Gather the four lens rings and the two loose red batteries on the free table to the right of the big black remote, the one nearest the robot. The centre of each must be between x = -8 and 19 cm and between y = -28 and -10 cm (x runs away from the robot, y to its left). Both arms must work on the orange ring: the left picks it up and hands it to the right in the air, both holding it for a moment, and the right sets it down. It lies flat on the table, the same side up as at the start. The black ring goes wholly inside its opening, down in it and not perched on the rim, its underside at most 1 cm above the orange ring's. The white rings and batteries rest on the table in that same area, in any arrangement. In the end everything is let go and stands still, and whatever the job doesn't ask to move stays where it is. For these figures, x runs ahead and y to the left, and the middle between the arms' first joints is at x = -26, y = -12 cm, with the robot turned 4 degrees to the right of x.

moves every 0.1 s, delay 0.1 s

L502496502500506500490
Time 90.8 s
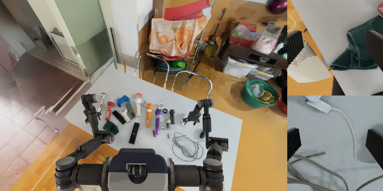C556 R599828387498600495600502499075e623794335 L391817388500600490579506561073e411791346

R500501498 L502494505500512501490
R500501498 L503492507500513501479
L503491506500514501486
L503491507500515501480
L503491507500514501488
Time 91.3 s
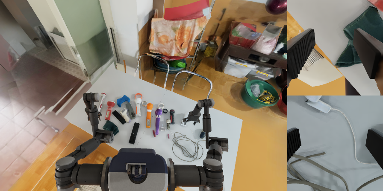C556 R599828387498600495600502499075e623794335 L394813390498600491592506540045e410789348

L502491506501513501482
L502492506501512501490
L500496504500506501494
L498500501e493500501
L497501500e493501500
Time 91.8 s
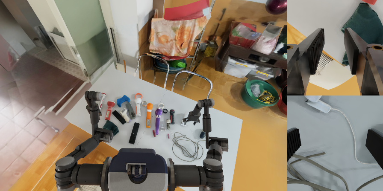C556 R599828387498600495600502499075e623794335 L396810393496600492597506523026e409787350

L496501501
L498501501
L498501500
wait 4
L501500504e500500500
L503501514503501501500e499499501
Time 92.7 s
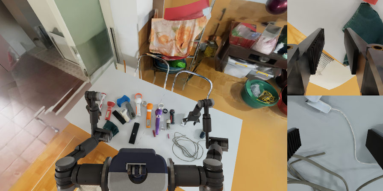C556 R599828387498600495600502499075e623794335 L395810393495600491597507524026e407787350

L507503527507503502500e499499501
L513504539509504503500e499498502
L519504549511505503500e498497503
L525504555513506503500e498496504
L532504559514507502500e498496504
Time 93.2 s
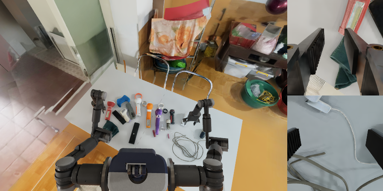C556 R599828387498600495600502499075e623794335 L404812416491599512598507518026e407786352

L541505560514508501500e498495504
L548505558514508499500e498495504
L553506554514508498500e499496504
L557508548514508497500e499496504
L559510541512508496500e498497503
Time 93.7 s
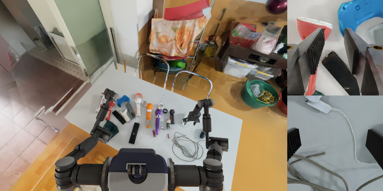C556 R599828387498600495600502499075e623794335 L432814448499591540600499505026e406784354

L557511533510507495500e499495504
L554510527509507495500e499496504
L549511521507506495500e500496503
L542511515505505495500e500497503
L534509510504504496500e499498502
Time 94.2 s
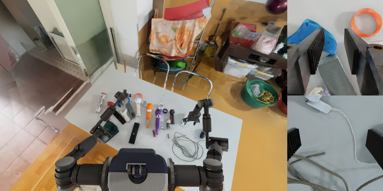C556 R599828387498600495600502499075e623794335 L461820462514583553599488492026e406782356

L524507506503503497500e499499501
L513504503502502499500e499500500
L504502501e500500500
hold
hold
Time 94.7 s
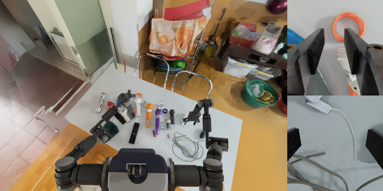C556 R599828387498600495600502499075e623794335 L468822463518581556598486489026e407781356

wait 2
L502508506e503499501
L506528518e510496502
L507543524e515493502
L504537516e512494502
L502516505e506497501
L501503501
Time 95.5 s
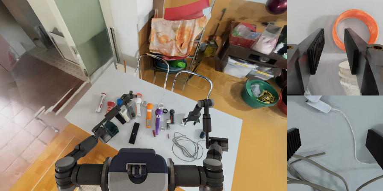C556 R599828387498600495600502499075e623794335 L471837471518581555598486489026e410779357

hold
hold
hold
R495498499499504501500 L501503503
R490497499498509501500 L501507507
R486496500498510501494 L501508508
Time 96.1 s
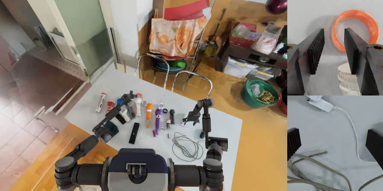C556 R597827386497600493600502492075e621794335 L471838473518581556598486489026e411777358

R485496500498509501494 L502508507e497488508
R485496500499509502492e494498505 L503509506e496487509
R486496499499510502500e496498504 L498509508
R488496499498509501495 L499507506
R486496499498509501500 L500505503
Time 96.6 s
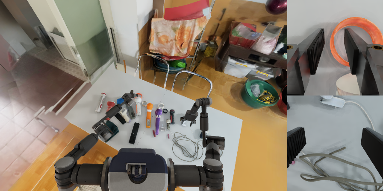C556 R590825386493599491596504473065e616794338 L473841478519580557598485489026e412772361

R485496499498510501494 L500504501500500500474
R485496500498510502500 L499503499500500500474e493494505
R485496500498510502494e496498504 L498503499499501501485e492493506
R486496499498510502500e498497503 L493503501
R488496499498509501495 L497503499
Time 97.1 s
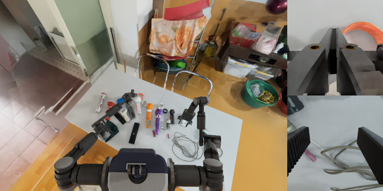C556 R582823385488599488588505452055e609794340 L474840479520580557598484489000e411769362

R487496499498509501500 L498503498
R485496499498509501495 L498498498
R486496499498510501500 L499494498
R485496499498510502494e496499502 L498491499
R485496500498510502500e498498502 L499488500e493494504
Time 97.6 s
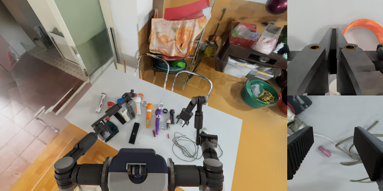C556 R575821385483598487578505437049e604794341 L473840477518581555598485489000e411769363

R488496499498509501495 L500487501e493494504
R488496499499509501500 L498486502
R486496499499509501494 L500487501
R486496499498509501500 L500488501
R491497500499506501500e502499501 L500492501
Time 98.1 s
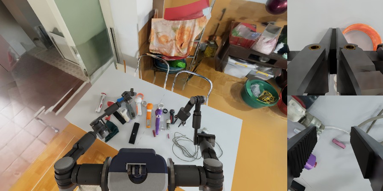C556 R569819385480597487565504424039e601794342 L473833477518581555598486488000e409767364

R492497500499505501500e506498501 L499493500
R494497499499506501500 L499491500
R493497500499506501500 L500492501
R492495500498508501494 L500491501
R490492499498509501494 L500488500
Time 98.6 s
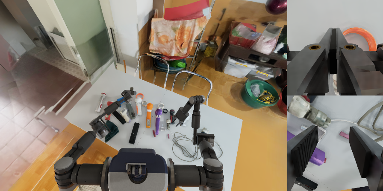C556 R565817384477596488554502416037e599794343 L473829477518581555598486488000e408765365

R490490499498509502493e499497503 L500486501
R490489500498510502500e502496503 L500487501
R494490500499509500495 L500487501
R493490500499509501500 L500488500
R495494500499505501500 L500492500
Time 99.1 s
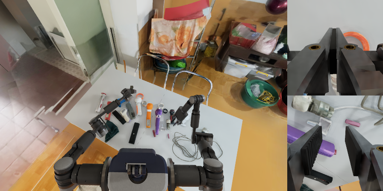C556 R560812384472595489538500407027e597793344 L473823477518581555598486488000e408763365

R498498500e503498501 L499498501
Re505499500
hold
hold
hold
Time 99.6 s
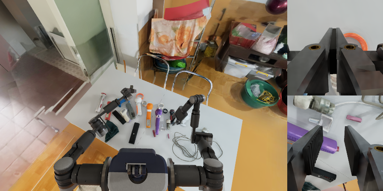C556 R560811384472595489537500407027e596793345 L473822477518581555598486488000e408763366

L501505500499499498514
L503510500498498496511
L501508499499499497510
L501507499499499497514
L502510500498499497513
L502509500498499497509
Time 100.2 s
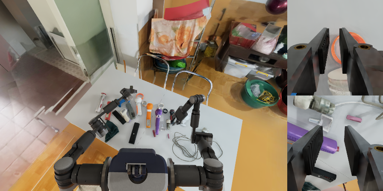C556 R560811384472595489537500407027e596793345 L473826477522582554598480491020e407764365

L502508499498499497508e497496502
L502507499498499497507e497496502
L498507501499499499506
L500506501499499498500
L501506499
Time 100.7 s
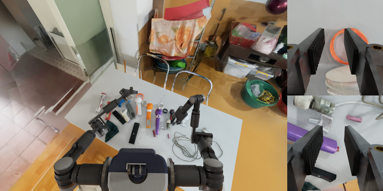C556 R560811384472595489537500407027e596793345 L474830477525582552597475493026e407763365

L501505499499499498500
L502505500
L501505500499500499500
L501504499499500498500e498496502
L500503500
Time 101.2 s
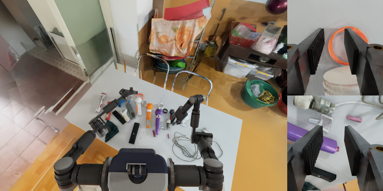C556 R560811384472595489537500407027e596793345 L475833476528582550595471495026e408764365

L498504501499499500500
L500503500
L502502500499500499500
L501502500
L500502500
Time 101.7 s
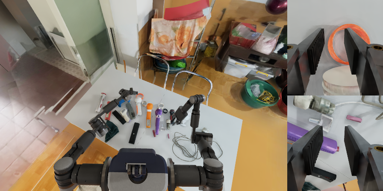C556 R560811384472595489537500407027e596793345 L475834477528583549595470496026e407763366

L501502500500500499500
L501502499
L501503499499499499500
L500503500
L500502500
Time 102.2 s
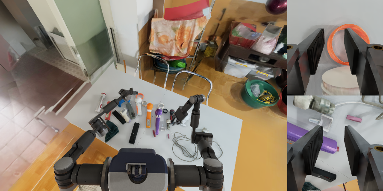C556 R560811384472595489537500407027e596793345 L475835477529582549595469497026e408763366

L501502500500500499500
L501503500
L500502500
hold
hold
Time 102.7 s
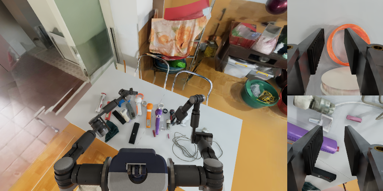C556 R560811384472595489537500407027e596793345 L475836477529582549595468497026e408763365

hold
L501503500
L501505501
L501506501
L501505501
L501504500
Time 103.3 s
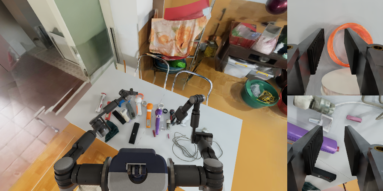C556 R560811384472595489537500407027e596793345 L476838477529582549595468497026e409763365

L501504500
L501504501
L501504501
L501504500
L501503500
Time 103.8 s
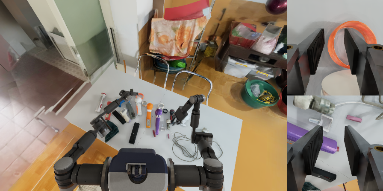C556 R560811384472595489537500407027e596793345 L476841477529582549595468498026e411763365

L500502500e499496502
L500502500e499495502
L499502501
L500502501
L500502501
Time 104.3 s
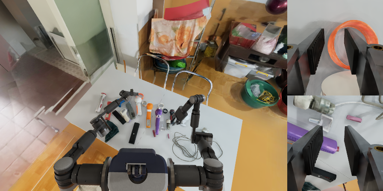C556 R560811384472595489537500407027e596793345 L476842478530582549595467498026e411762366

L500502500
L500502500
L500502500
L500502500
L500503500
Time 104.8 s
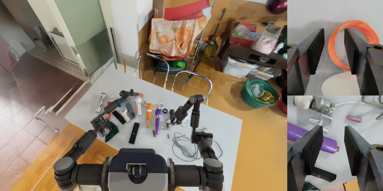C556 R560811384472595489537500407027e596793345 L476842478529582549595467498026e412761366

L500503500
hold
L501500500500500499474
L501500500500500499474
L500500500500500500485
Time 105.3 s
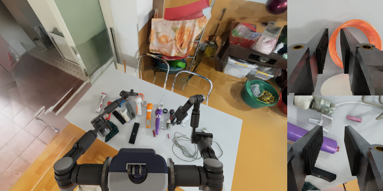C556 R560811384472595489537500407027e596793345 L477843478530582549594467497007e412761366

L499500500500500500494
L500500500500500500494
L500500500500500500494
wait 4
L500495500
L500490500
L500488500
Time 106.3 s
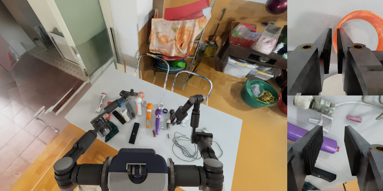C556 R560811384472595489537500407027e596793345 L477841478530582549594467497007e411761366

L500487500
L500487501
L499487501
L499487501
L499487501
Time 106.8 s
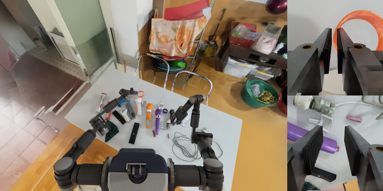C556 R560811384472595489537500407027e596793345 L477835478530582549594467497007e409760366

L500486501
L500487501
L500487500
L500487500
L499487501
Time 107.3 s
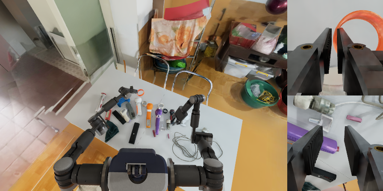C556 R560811384472595489537500407027e596793345 L477828478530582549594467497007e407758367

L500486501
L500486501
L500487501
L499488501
L499487500
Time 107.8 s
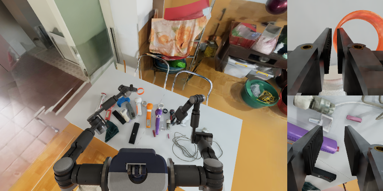C556 R560811384472595489537500407027e596793345 L477821478530582549594467497007e406756368

L500492500
L500498501
hold
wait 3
L503500497500502501494e500500500
L510500487500508502494e497505499
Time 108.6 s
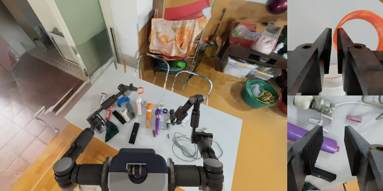C556 R560811384472595489537500407027e596793345 L477820477530582548595468496007e405756368

L519501474502516505494e492511497
L526501461503523506494e487517496
L528504447503528508494e485521494
L529505436504531508494e483523492
L528506427505535508494e481525491
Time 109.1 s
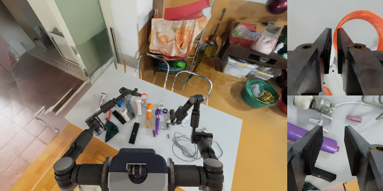C556 R560811384472595489537500407027e596793345 L491819454540584537585481452007e400763366

L522506421506535508494e481524490
L517505419505534507494e482523489
L511505423505532506494e484520489
L506503434504527504494e486517490
L502503448503520502494e489513492
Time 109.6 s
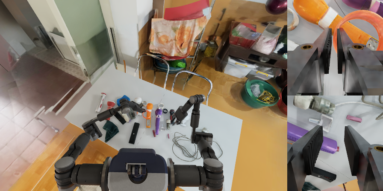C556 R560811384472595489537500407027e596793345 L499821413546586519541498409007e392773362

L501501470502511501494e493508495
L499502489500504501494e498503498
hold
hold
hold
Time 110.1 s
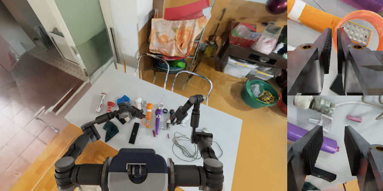C556 R560811384472595489537500407027e593792345 L499821405547587516532499405007e390776360

hold
R485502505500500501500e493499501
R446506514499501505500e474497503
R404508517498502508500e455494504
R382508510497502508500e445490504
R389506501497500506500e448488502
R425502495498499503500e464490501
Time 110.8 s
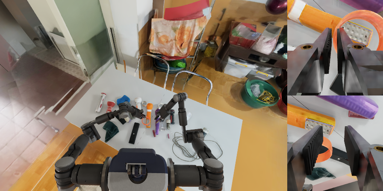C556 R514816391460591488532501405027e579790346 L499821405547587516532499405007e390776360

R469499496e485495500
R494498499
hold
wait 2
R499509498e501506495
R499524494e504515488
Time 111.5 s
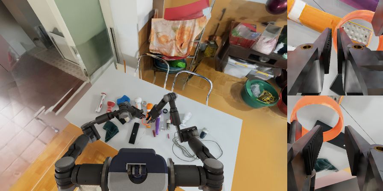C556 R506816390460591487532501405027e572789345 L499821405547587515532499405007e390776360

R499527491e505516486
R500515494e503509492
R501504498
hold
hold
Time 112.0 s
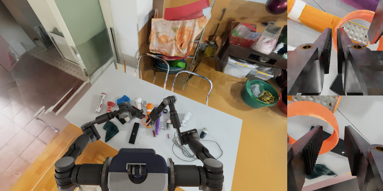C556 R506823388460591487532500405027e573793342 L499821405547587515532499405007e390776360

hold
R500500500500500500473
R500500500500500500473
R500500500500500500486
R500500500500500500493
R500500500500500500493
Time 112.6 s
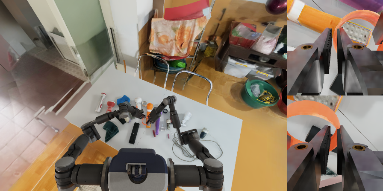C556 R505823388459590487533501406008e573793342 L499821405547587515531500405007e390776360

R500500500500500500493
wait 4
L500499500500500500514
L500499500500500500514
L500500500500500500512
R500500500500500500494
R500500500500500500494
R499500500500500501494
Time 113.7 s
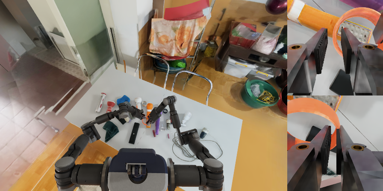C556 R506823388459590487532501405007e573793342 L499821405547587515531499405018e390777360

hold
R500505499 L498496499
R500509497500499500494 L495492499
R501508492500492500494 L493491500e506512493
R500506489500485500494 L492492501e509516491
R500505488499484500494 L496494499499500499505
R500503488499485500494 L493496502500500500506
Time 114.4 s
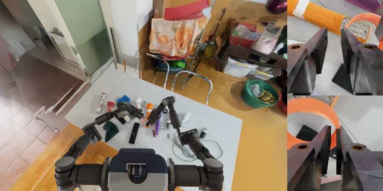C556 R506827384462590480549501413007e574792343 L496818405547587515532499405019e391779358

R500503488500485500494e506492508 L490497505500500501508
R501503487500484500494e506492508 L489499505500500502506e504505497
R502503487500484499494 L489498506500500501507e505507496
R500502488500485500494 L492499504499500500505
R500503488500484500494 L489500505499500501507
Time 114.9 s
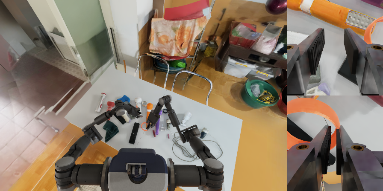C556 R506829377471591470573501432007e575788346 L490817407545588515531500405027e391780358

R500503487500484500494 L488499505499500501506
R500503487500485500494 L488499506500500501508
R500504488500485500494 L489499507500500502506e499500500
R499506492500490500494 L489499506500499502507e500500500
R499508495500495500494 L491499505500500501505
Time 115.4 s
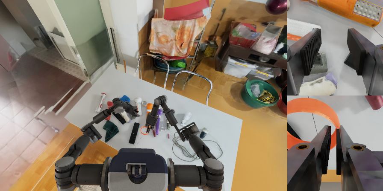C556 R507831370481591463589500454007e574786348 L484817410543589514531500405035e389779358

R499511497e506501500 L489500505499500501507
R499513499e507502500 L488499506499499501506
R502514500 L488499507500500501508
R500514499 L488499506500500501506
R500514499 L488499506500500501507
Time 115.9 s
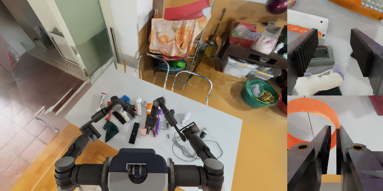C556 R506837370481591463590501456006e575786347 L478817413541590513531500405044e386777359

R500514499 L489499506500500501505
R500511499 L488499506499500501507
R500508499 L489499506499500502506
R499504499500500500516 L488499507500499502508
R499501499500500500516 L489499506500500501506
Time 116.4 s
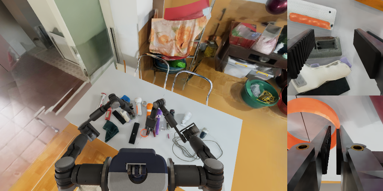C556 R506842370481591463590500456007e576788346 L472816416538591512531500405051e384775360

R499500500500500501514 L488500505500500501507
L488499506500500501505
R500495500e504496504 L489499506500500501507
R500491500e504494505 L490499506500499501506
R501494501 L493499503499500501505
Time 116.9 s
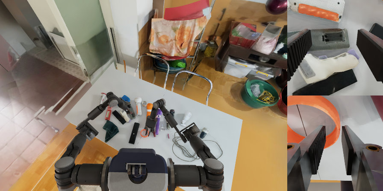C556 R506841369481591463590501456020e576788347 L466816419537592512531500405059e381773360

R500494501 L494498503499500501506
R500492500 L493497504500500501505
R499493501 L494498503
R499492501 L493497504500500501506
R499489500 L492495504500500501506
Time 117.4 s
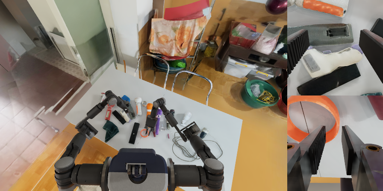C556 R507838369482591462590500456020e576786348 L463815420535593511531500405064e380771361

R499488500500500500506 L492492504500500501508
R499488501500500500506 L492491504499500501506
R499488501500500500506 L494489504500500501507
R500488501 L494489504500500501506
R499493500 L497494502500500501505
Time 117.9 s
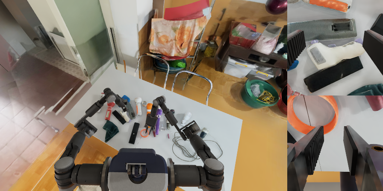C556 R507832369482591462590499456026e576784349 L460810422533594510531499405072e380768363

L499498501
Re504498502
Re505498502
hold
hold
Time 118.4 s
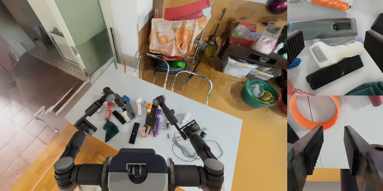C556 R506831369482591462590500456026e577782351 L459810422533594511531500405072e379767363

hold
R510501519503506497500e507494505
R539499566509520489500e519480517
R575488611516534482500e531462527
R601471629520542480500e538452530
R603459613519539483500e536452525
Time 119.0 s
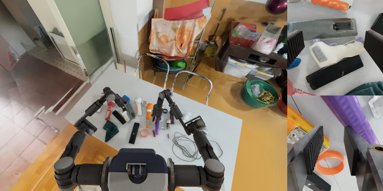C556 R534827409493599489560495420026e585772358 L459810422533594511531500405072e379767363

R573465571513525490500e525466515
R530482527505509497500e511486506
R506496504
hold
hold
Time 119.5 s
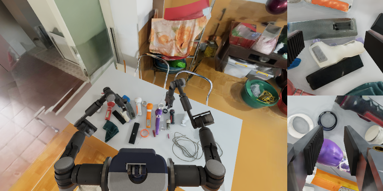C556 R553817427500600501540501408026e593763362 L459810422533594511531500405072e379767363

hold
R499522500e501512495
R497562496e501533486
R497570490e502537482
R499538490e501520490
R501510495
hold
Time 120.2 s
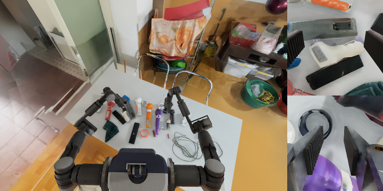C556 R552839425500600500540500409026e593772358 L459810422533594511531500405072e379767363

hold
hold
R500505502
R501510504
R501512502
R500513500
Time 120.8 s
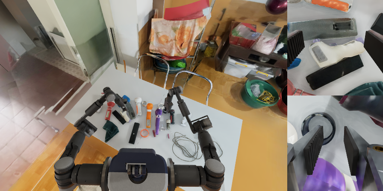C556 R553841426500600501540501408026e593773358 L459810422533594511531500405072e379767363

R500511499
R499508499
R499504499500500500474
R500501499500500500474
R500500500500500500486
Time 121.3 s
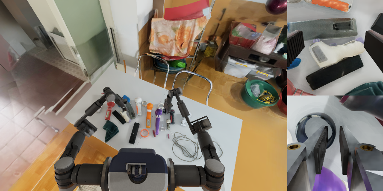C556 R552845426500600501540500408006e593774357 L459810422533594511531500405072e379767363

R500500500500500500495
R500500500500500500495
R500500500500500500495
R500495500
R500490500
R500488500
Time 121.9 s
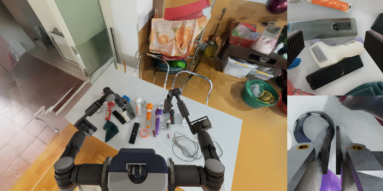C556 R552844426500600500540500409006e593774358 L459810422533594511531500405072e379767363

R500487501
R500487501
R500487501
R500487501
R500487501
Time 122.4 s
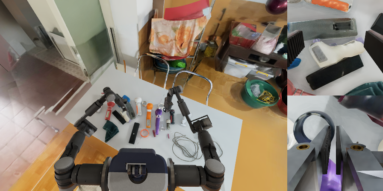C556 R552837426501600500541500409006e593771359 L459810422533594511531500405072e379767363

R500487501
R500487501
R500487501
R500486501
R500486501
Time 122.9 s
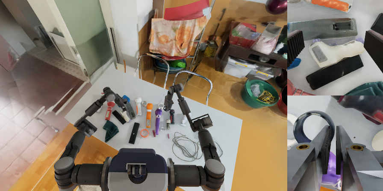C556 R552830426501600500541500409006e593768360 L459810422533594511531500405072e379767363

R500487501
R500487501
R500487501
R500487501
R500487500
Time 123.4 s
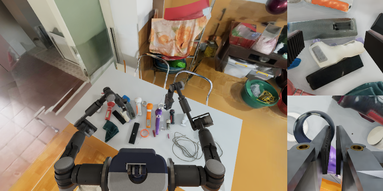C556 R553824426501600500541500409006e593765362 L459810422533594511531500405072e379767363

R500493501
R500498501
hold
hold
R487503492501495499495e496504498
R454511470501483499495e485513494
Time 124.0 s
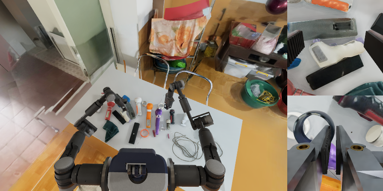C556 R551821426501600502543501410006e590766361 L459810422533594511531500405072e379767363

R419519439501469499495e472521489
R402524409500460499495e465526484
R406523392499457500495e463526482
R427517396499462501495e468521483
R458509428499475501495e480513488
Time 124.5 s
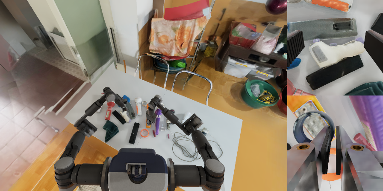C556 R507832380500600502590501456006e579775355 L459810422533594511531500405072e379767363

R485504471499490500495e491505495
R496500495
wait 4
R501505499
R501511499
R502513499
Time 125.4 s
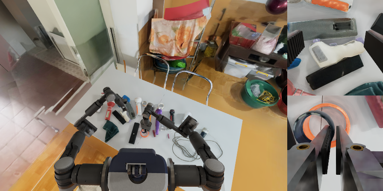C556 R503835372500600501593501464006e575779352 L459810422533594511531500405072e379767363

R502513498
R501513499
R501513499
R497509501
R493506502
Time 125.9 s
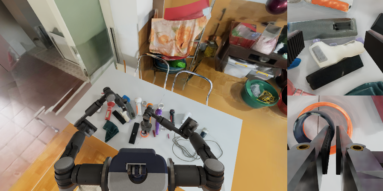C556 R503841373500600501593500464006e576781351 L459810422533594511531500405072e379767363

R495507501
R499508499
R502508499e506499501
R504506499e507499502
R504503500501500499514
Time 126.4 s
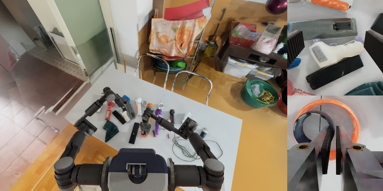C556 R502844373500600501593500464006e576782351 L459810422533594511531500405072e379767363

R501501500500500500507
R500500500500500500505
hold
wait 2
R500495500
R500489500
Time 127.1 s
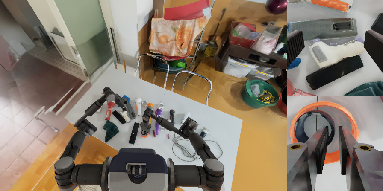C556 R503844373500600501593500464013e577781351 L459810422533594511531500405072e379767363

R499487503
R499488504
R499488505500500500507
R499488506500500500507
R499488508500500501511
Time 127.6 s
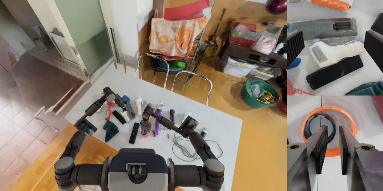C556 R502838374501600501593500464018e576778353 L459810422533594511531500405072e379767363

R500489508500500501507
R500490508500500500510
R499489508500500500507e499487507
R500493505501500500505e500491506
R501498503
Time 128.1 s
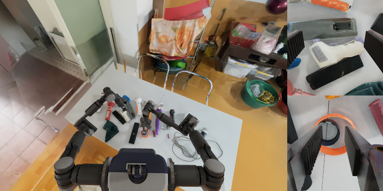C556 R502832378500600501593501464028e575774355 L459810422533594511531500405072e379767363

hold
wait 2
R502503496500500500506
R503507493500500500506
R505509492499500500509
R505509492499500500506
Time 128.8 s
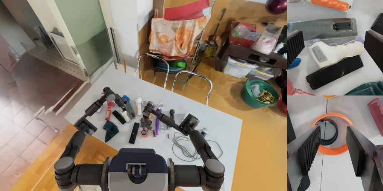C556 R503834376500600501593501464034e577775355 L459810422533594511531500405072e379767363

R505509493500501499509
R505509492500500499507
R504509493500500500507
R503510495500500500505
R502512497
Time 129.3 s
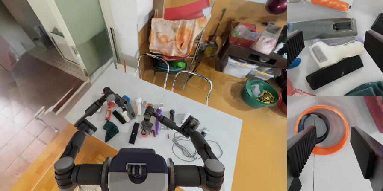C556 R505839372500600501593500464044e579779353 L459810422533594511531500405072e379767363

R502512498
R501511499
R500510500
R500505500500500500475
R501501499500500500475
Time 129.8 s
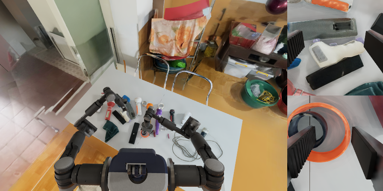C556 R505844372500600501593501464036e580781352 L459810422533594511531500405072e379767363

R501500500500500500484
hold
hold
hold
hold
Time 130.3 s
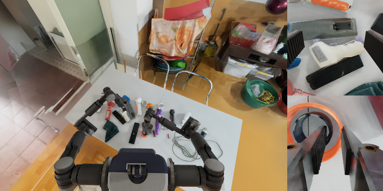C556 R505844372500600501593500464018e580781352 L459810422533594511531500405072e379767363

hold
R500497500500500500512
R500494500500500500512
R499491501500500500508
R499489501
R498488503
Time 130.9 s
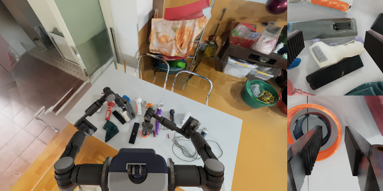C556 R506842372501600501593500464028e580780353 L459810422533594511531500405072e379767363

R497489505e499489507
R496490506e498489507
R496490509
R495490508
R495490508
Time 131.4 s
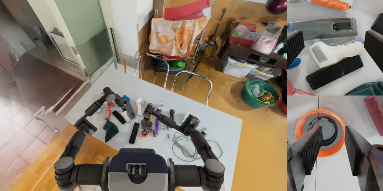C556 R504836375500600501593500464028e578775355 L459810422533594511531500405072e379767363

R495491508
R495491508
R497494504
R499498501
hold
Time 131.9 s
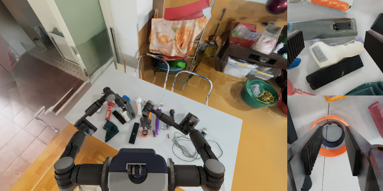C556 R502833378500600501593500464028e576772356 L459810422533594511531500405072e379767363

hold
R500500501e501500500
R499500506501498501500e501500501
R497499512501495502500e502499501
R496499518502493503500e503497502
R496498524503491504500e504497503
R498498529504489504500e505496503
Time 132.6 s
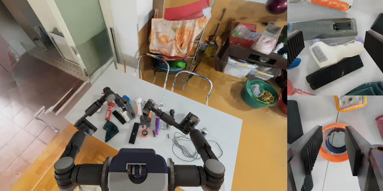C556 R500832385495600504597505476028e576771357 L459810422533594511531500405072e379767363

R498497533505488504500e504495503
R498496537505487503500e504494504
R499495540506487503500e504494504
R501494542507486503500e506495504
R503493543508485503500e507494504
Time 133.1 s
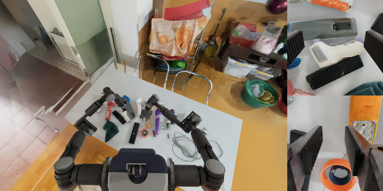C556 R499830405487598513599513505028e579769359 L459810422533594511531500405072e379767363

R505492544509485502500e507494504
R507492545509486501500e507494504
R508491544509486501500e506494504
R510491542510487500500e507495503
R511491539509488499500e506495503
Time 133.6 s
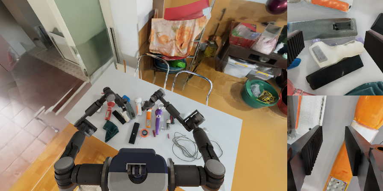C556 R502825429479594525593511536028e582766361 L459810422533594511531500405072e379767363

R511491535509488499500e505494503
R510491532508490499500e505495503
R511494527507492498500e503495502
R509494522505494498500e503496502
R507496516504496498500e502497501
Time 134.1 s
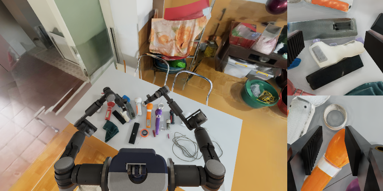C556 R507821445477591534584501554028e584764362 L459810422533594511531500405072e379767363

R504497509502498500500e502499501
R502499503e501500500
hold
hold
hold
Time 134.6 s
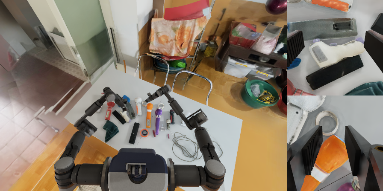C556 R508820447476590536583500556028e583763362 L459810422533594511531500405072e379767363

hold
R497510505e495502499
R493532514e485505497
R490549516e478507495
R492544508e482506495
R495520500e492503497
R499504499
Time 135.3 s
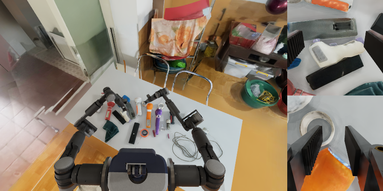C556 R506838453477591535583500555028e577764361 L459810422533594511531500405072e379767363

hold
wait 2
R496502503500496499500
R493505505499492499500
R493507505499495500500
R494508505499498500500
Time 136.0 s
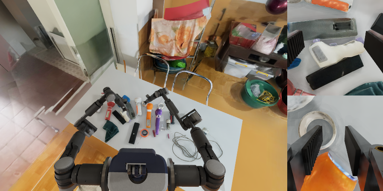C556 R504839456475591533579499562028e573762361 L459810422533594511531500405072e379767363

R495510503
R495509503
R497508502
R497506501
R498503501500500500472
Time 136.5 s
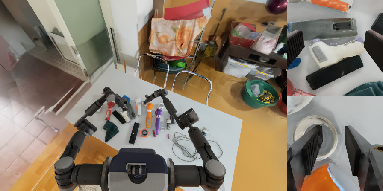C556 R502844457475591532578500562028e568759361 L459810422533594511531500405072e379767363

R499500500500500500472
R500500500500500500484
R500500500500500500494
R500500500500500500494
R500500500500500500494
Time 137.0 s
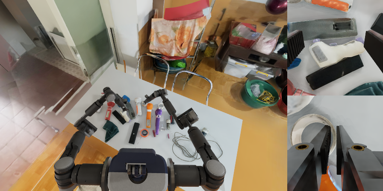C556 R502844457475591532578500562007e567758361 L459810422533594511531500405072e379767363

R502495501
R504491503
R503489502
R502488501
R501487501
R500487501
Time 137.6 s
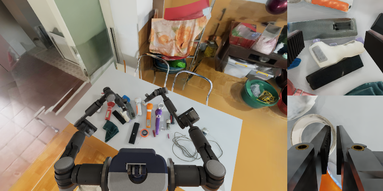C556 R503838458474591532578500563007e569757362 L459810422533594511531500405072e379767363

R500487501
R501487501
R501487501
R500486501
R500486501
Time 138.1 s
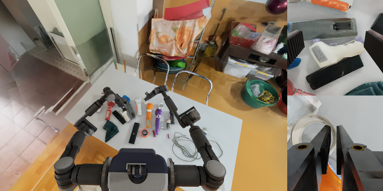C556 R503832458474591532578500563007e570755363 L459810422533594511531500405072e379767363

R500487501
R500487500
R500487500
R501488501
R501488501
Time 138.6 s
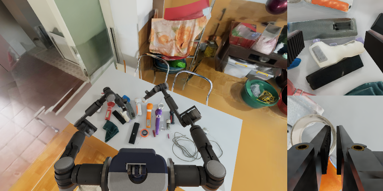C556 R503825458474591532578500563007e571753364 L459810422533594511531500405072e379767363

R500492501
R500497501
hold
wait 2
R497499498501497500494e502502500
R489496490503490499494e506504500
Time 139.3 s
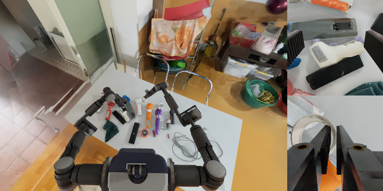C556 R502822458474591533577499564007e572753364 L459810422533594511531500405072e379767363

R478493479504481498494e510506500
R470494464505472498494e514508499
R466499445505465497494e520512499
R468508423505459496494e524512498
R473516403503455496494e526512498
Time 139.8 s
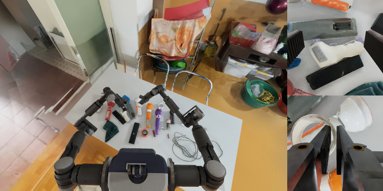C556 R484820432461589522528489595007e580757364 L459810422533594511531500405072e379767363

R485524386500453495494e525511497
R499528379497455496494e524510497
R512527381494458497494e523509497
R521523395494465497494e519507497
R522516418494474498494e515505497
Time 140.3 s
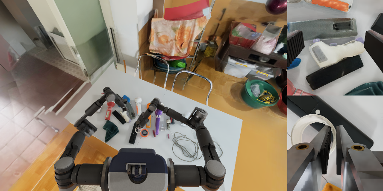C556 R484833370464592483449496586007e591761362 L459810422533594511531500405072e379767363

R516509451496484499494e509503498
R507504483499495500494e505502499
R501501497
hold
hold
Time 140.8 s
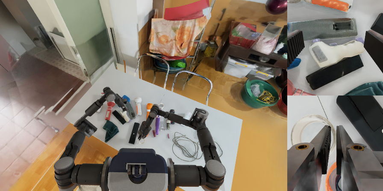C556 R488835357468591475437499578007e594763362 L459810422533594511531500405072e379767363

hold
R500505500
R500509500
R500511499
R501512499
R501512500
R500511500
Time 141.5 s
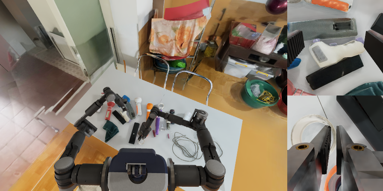C556 R488840357467591475437499578007e594765361 L459810422533594511531500405072e379767363

R500508499
R500506499
R500504500500500500516
R500502500500500500516
R500500500500500500514
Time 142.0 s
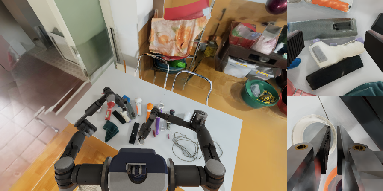C556 R488843357468591475438499578018e594767360 L459810422533594511531500405072e379767363

hold
hold
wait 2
R500495500
R500491500
R500489501
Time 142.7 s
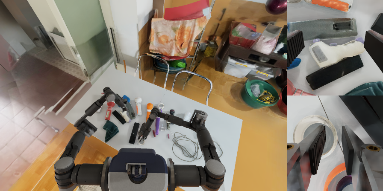C556 R488842357468591475438499578021e594766360 L459810422533594511531500405072e379767363

R501488502
R501488504500500500505
R502489504500500500505
R502490505500500500508
R503491506500500500506
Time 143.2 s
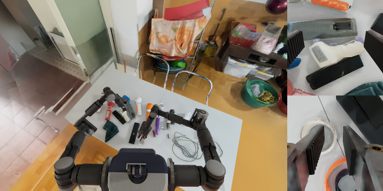C556 R489836358468591475437499578025e595763361 L459810422533594511531500405072e379767363

R502495504500500500505
R501499501
hold
hold
R502499515501505500500e502499500
R512496555502519498500e510497500
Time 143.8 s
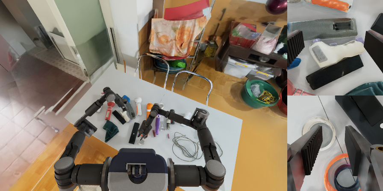C556 R490835361467591476439499579029e597762362 L459810422533594511531500405072e379767363

R530492600502535497500e519495500
R553487630502547497500e527493500
R581484639502554497500e531491499
R601482630501555498500e533490498
R607482606499550500500e530490497
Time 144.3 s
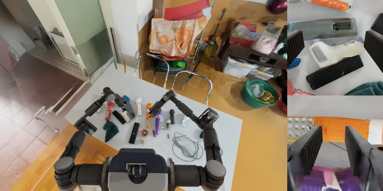C556 R523828426467594510523498597029e608759362 L459810422533594511531500405072e379767363

R594485575499540501500e524492497
R561491541499524501500e515495498
R524497514499509500500e506497499
R504499503
hold
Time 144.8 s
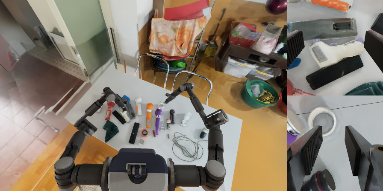C556 R550824447472594521559499581029e615756361 L459810422533594511531500405072e379767363

hold
hold
R496513502e496506499
R490537506e486515499
R488543504e483517498
R492524499e491509499
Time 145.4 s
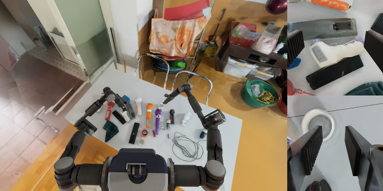C556 R548835449473594521559499580029e612759361 L459810422533594511531500405072e379767363

R497506498
hold
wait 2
R498504502
R496508504
R494510503
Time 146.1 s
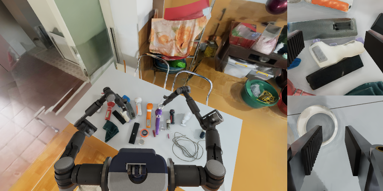C556 R547839449473594521559499581029e609761361 L459810422533594511531500405072e379767363

R495510502
R496510502
R496511502
R497509501
R497506500
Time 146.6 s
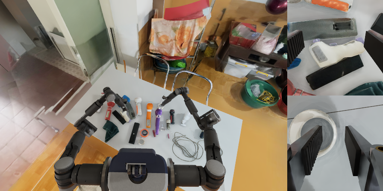C556 R545843451473594521559499581029e605762361 L459810422533594511531500405072e379767363

R498503500500500500471
R499501500500500500471
R500500500500500500484
R500500500500500500494
R500500500500500500494
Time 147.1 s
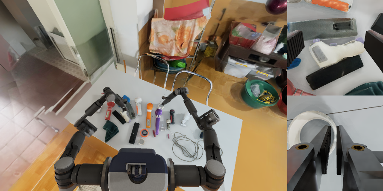C556 R544844451473594521559499581007e605762361 L459810422533594511531500405072e379767363

R500501500500500500494
R500496500
R500490500
R501488500
R501487501
R501487501
R500487501
R500487501
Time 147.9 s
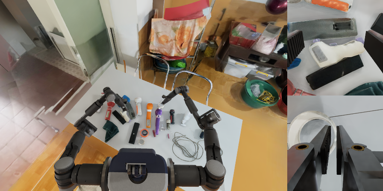C556 R544837451473594521559499581007e606759362 L459810422533594511531500405072e379767363

R500487501
R501488501
R501488501
R500487501
R500487501
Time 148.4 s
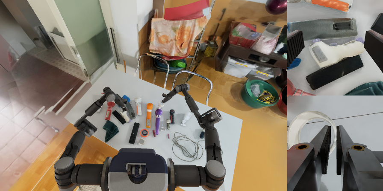C556 R544831451473594521559499581007e607757363 L459810422533594511531500405072e379767363

R500487500
R501488500
R501493501
R500498501
hold
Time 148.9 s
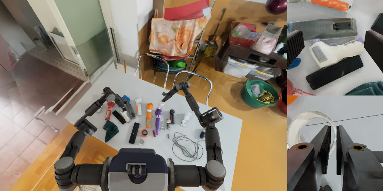C556 R544827451473594521559499581007e608755363 L459810422533594511531500405072e379767363

hold
R498498500501499500494e502500500
R490494498503497500494e504499499
R480490493505495499494e506498499
R471489484507493498494e508496499
R463490473508491498494e511495498
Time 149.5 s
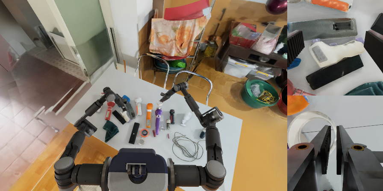C556 R535823447472593525554493584007e610754363 L459810422533594511531500405072e379767363

R459495458507488498494e512493498
R457502442505486499494e513492498
R460509426502484499494e513492498
R469516413499484499494e513491498
R478520404497485499494e514491498
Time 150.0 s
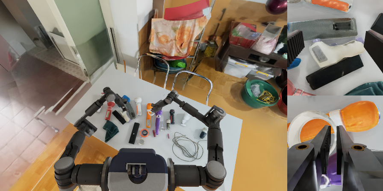C556 R513825413466591523532488594007e616750362 L459810422533594511531500405072e379767363

R490523401495486498494e513491498
R500522406493488498494e511492498
R507518418493490498494e510493498
R509513437495492498494e507494498
R507507463497496499494e505496499
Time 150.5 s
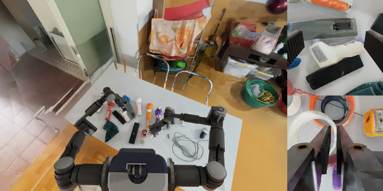C556 R512835367466594506512498599007e621747361 L459810422533594511531500405072e379767363

R503503487e502499499
R501501498
hold
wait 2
R500504500
R500508500
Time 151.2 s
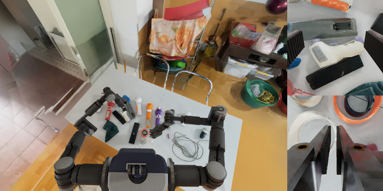C556 R512836364465594505511499599007e622746361 L459810422533594511531500405072e379767363

R501511500
R500511500
R500511499e498498501
R500510499e498497502
R502508500
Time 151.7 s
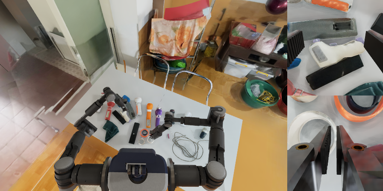C556 R513842364466594504511499599007e622748360 L459810422533594511531500405072e379767363

R500506500
R500503500500500500516
R500501499500500500516
R500500500500500500514
hold
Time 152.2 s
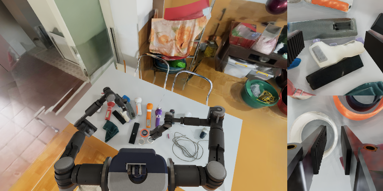C556 R513843364466594505511499599021e622748360 L459810422533594511531500405072e379767363

hold
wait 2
R500495500
R500491500
R500489501
R500488501e499484504
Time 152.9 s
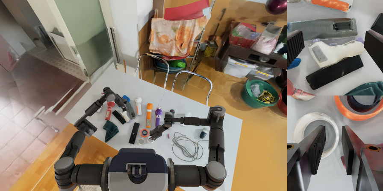C556 R513841363466594504511499599021e622746361 L459810422533594511531500405072e379767363

R500488501e499482504
R501488502
R500488501500500500506
R500488501500500500506
R500488501500500500507
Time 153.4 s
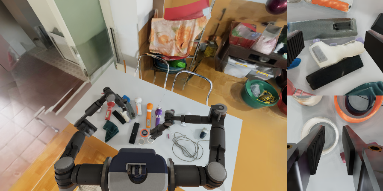C556 R513835363466594504511500599025e622740362 L459810422533594511531500405072e379767363

R500489501e499485502
R500494501e499488502
R501498502
hold
hold
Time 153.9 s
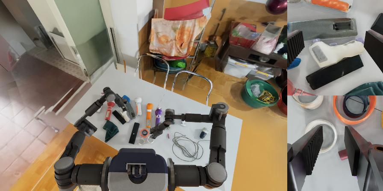C556 R513831364466594504511500599027e622737362 L459810422533594511531500405072e379767363

hold
R501500500500501500500e500500500
R504499500499505499500e501502499
R509499501497509498500e503506498
R512498502495513497500e505508497
R517498503494518496500e506510496
R519497503494521496500e508512495
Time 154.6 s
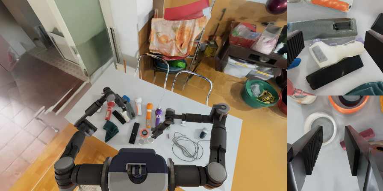C556 R518831365471596504532505595027e624739361 L459810422533594511531500405072e379767363

R523496503493524495500e509513494
R527496504493526495500e510514494
R529495504494527495500e511514493
R531495504494528494500e510514493
R532495504495528494500e509514493
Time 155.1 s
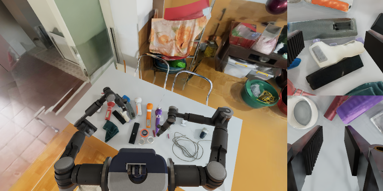C556 R534828366484599503575510565027e628746358 L459810422533594511531500405072e379767363

R532495503496527494500e510513492
R532495502496526494500e509512493
R530495501497524494500e508510493
R527496501498521495500e507509494
R522496501499517496500e507507494
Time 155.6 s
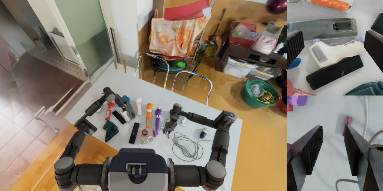C556 R551825367497600501597503523027e632751355 L459810422533594511531500405072e379767363

R516497500499512497500e504505496
R509499500499507498500e503503498
R504500500e501501499
hold
hold
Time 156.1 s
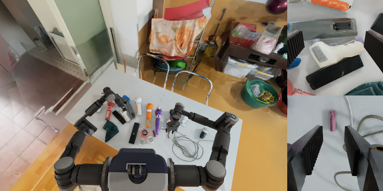C556 R555825367500600500599500511027e633755353 L459810422533594511531500405072e379767363

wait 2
R499516501e501508496
R498547502e501523491
R499553497e502526489
R501527494e502514493
R501506497
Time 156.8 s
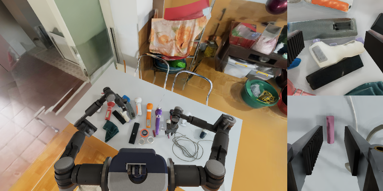C556 R556841367501600500599499510027e634760351 L459810422533594511531500405072e379767363

hold
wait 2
R499505501
R498509502
R498506500
R499506499
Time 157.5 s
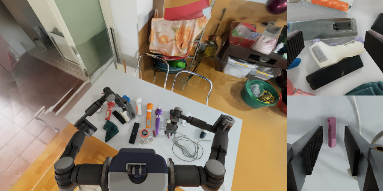C556 R555842368500600501599500510027e633762351 L459810422533594511531500405072e379767363

R499508500e502494501
R500507500e502492502
R501504501
R500505500
R500504499500499500473
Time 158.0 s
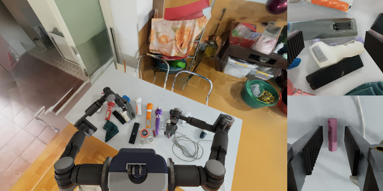C556 R554845368500600501599500510027e633761351 L459810422533594511531500405072e379767363

R501501499500499500473
R500500500500500500484
R500500500500500500491
R500500500500500500491
R500500500500500500491
R500496500
R500492500
R500491501e502486504
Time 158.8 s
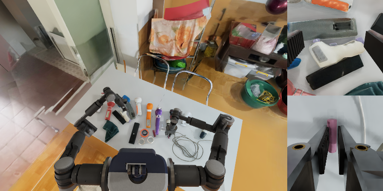C556 R554845368500600500599500511010e633760351 L459810422533594511531500405072e379767363

R500490501e502484505
R501490502
R500490501
R500494500
hold
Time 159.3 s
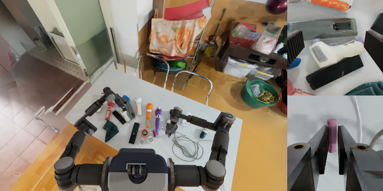C556 R554841368500600501599500511010e632756353 L459810422533594511531500405072e379767363

hold
hold
R491501495500499500491e494502503
R469503481499494500491e474506511
R445504464499489500491e451510518
R432503452500486501491e435512520
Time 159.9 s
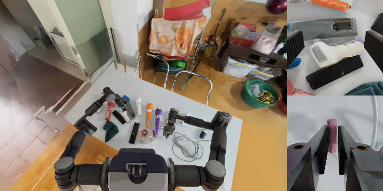C556 R543841361500600500598500517010e623757356 L459810422533594511531500405072e379767363

R432501446500484501491e430510516
R445499451500485500491e436507510
R465498467501490501491e458504505
R485499486500496501491e483502501
R497500497
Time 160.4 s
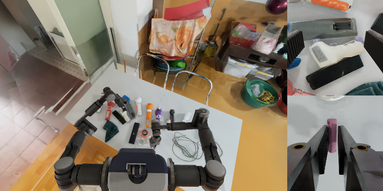C556 R520841342499600501593500536010e598761362 L459810422533594511531500405072e379767363

hold
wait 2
R500504500
R500508500
R500508499
R500507499
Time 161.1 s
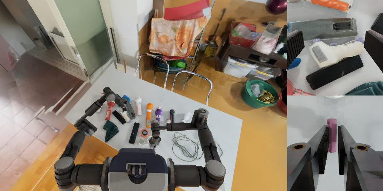C556 R520843341499600501593500536010e598761362 L459810422533594511531500405072e379767363

R500506500e499494503
R500505500e499491503
R502503502501500499517
R500501501501500500517
R500500500500500500515
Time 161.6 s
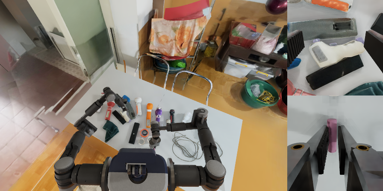C556 R520846341500600501593500536022e598761362 L459810422533594511531500405072e379767363

R500500500500500500505
hold
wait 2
R500494500
R500489500
R500487500
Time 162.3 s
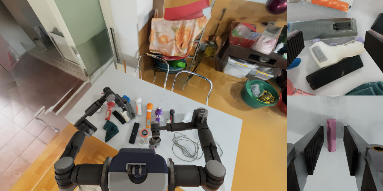C556 R520844341500600501593500536025e598759363 L459810422533594511531500405072e379767363

R499486501
R499486501500500500505e498483506
R500486501500500500505e498481506
R500486502501500500515
R499486501500500500514
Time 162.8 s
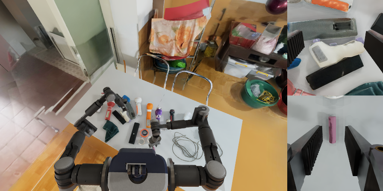C556 R520836341500600500593500536036e597752365 L459810422533594511531500405072e379767363

R499486501500499500520
R500486501501500500514
R500486500500500500520e499482504
R499487501500500500514e500480504
R500487503501500500519
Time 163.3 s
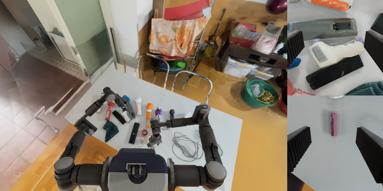C556 R520829341500600500593500536062e596747366 L459810422533594511531500405072e379767363

R500487501501500501513
R500493500500500500508
R500498501
hold
hold
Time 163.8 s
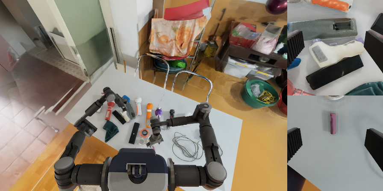C556 R520826341500600501593500536073e596744367 L459810422533594511531500405072e379767363

hold
hold
hold
hold
hold
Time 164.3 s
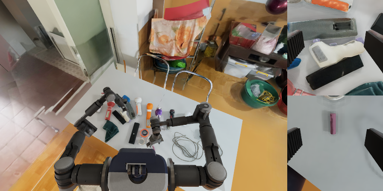C556 R520826341500600501593500536073e596744367 L459810422533594511531500405072e379767363

hold
hold
hold
hold
hold
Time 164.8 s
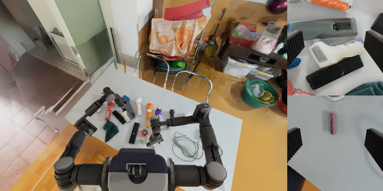C556 R520826341500600501593500536073e596744367 L459810422533594511531500405072e379767363

hold
hold
hold
hold
hold
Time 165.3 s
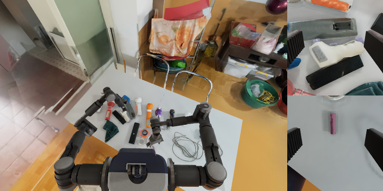C556 R520826341500600501593500536073e596744367 L459810422533594511531500405072e379767363

done
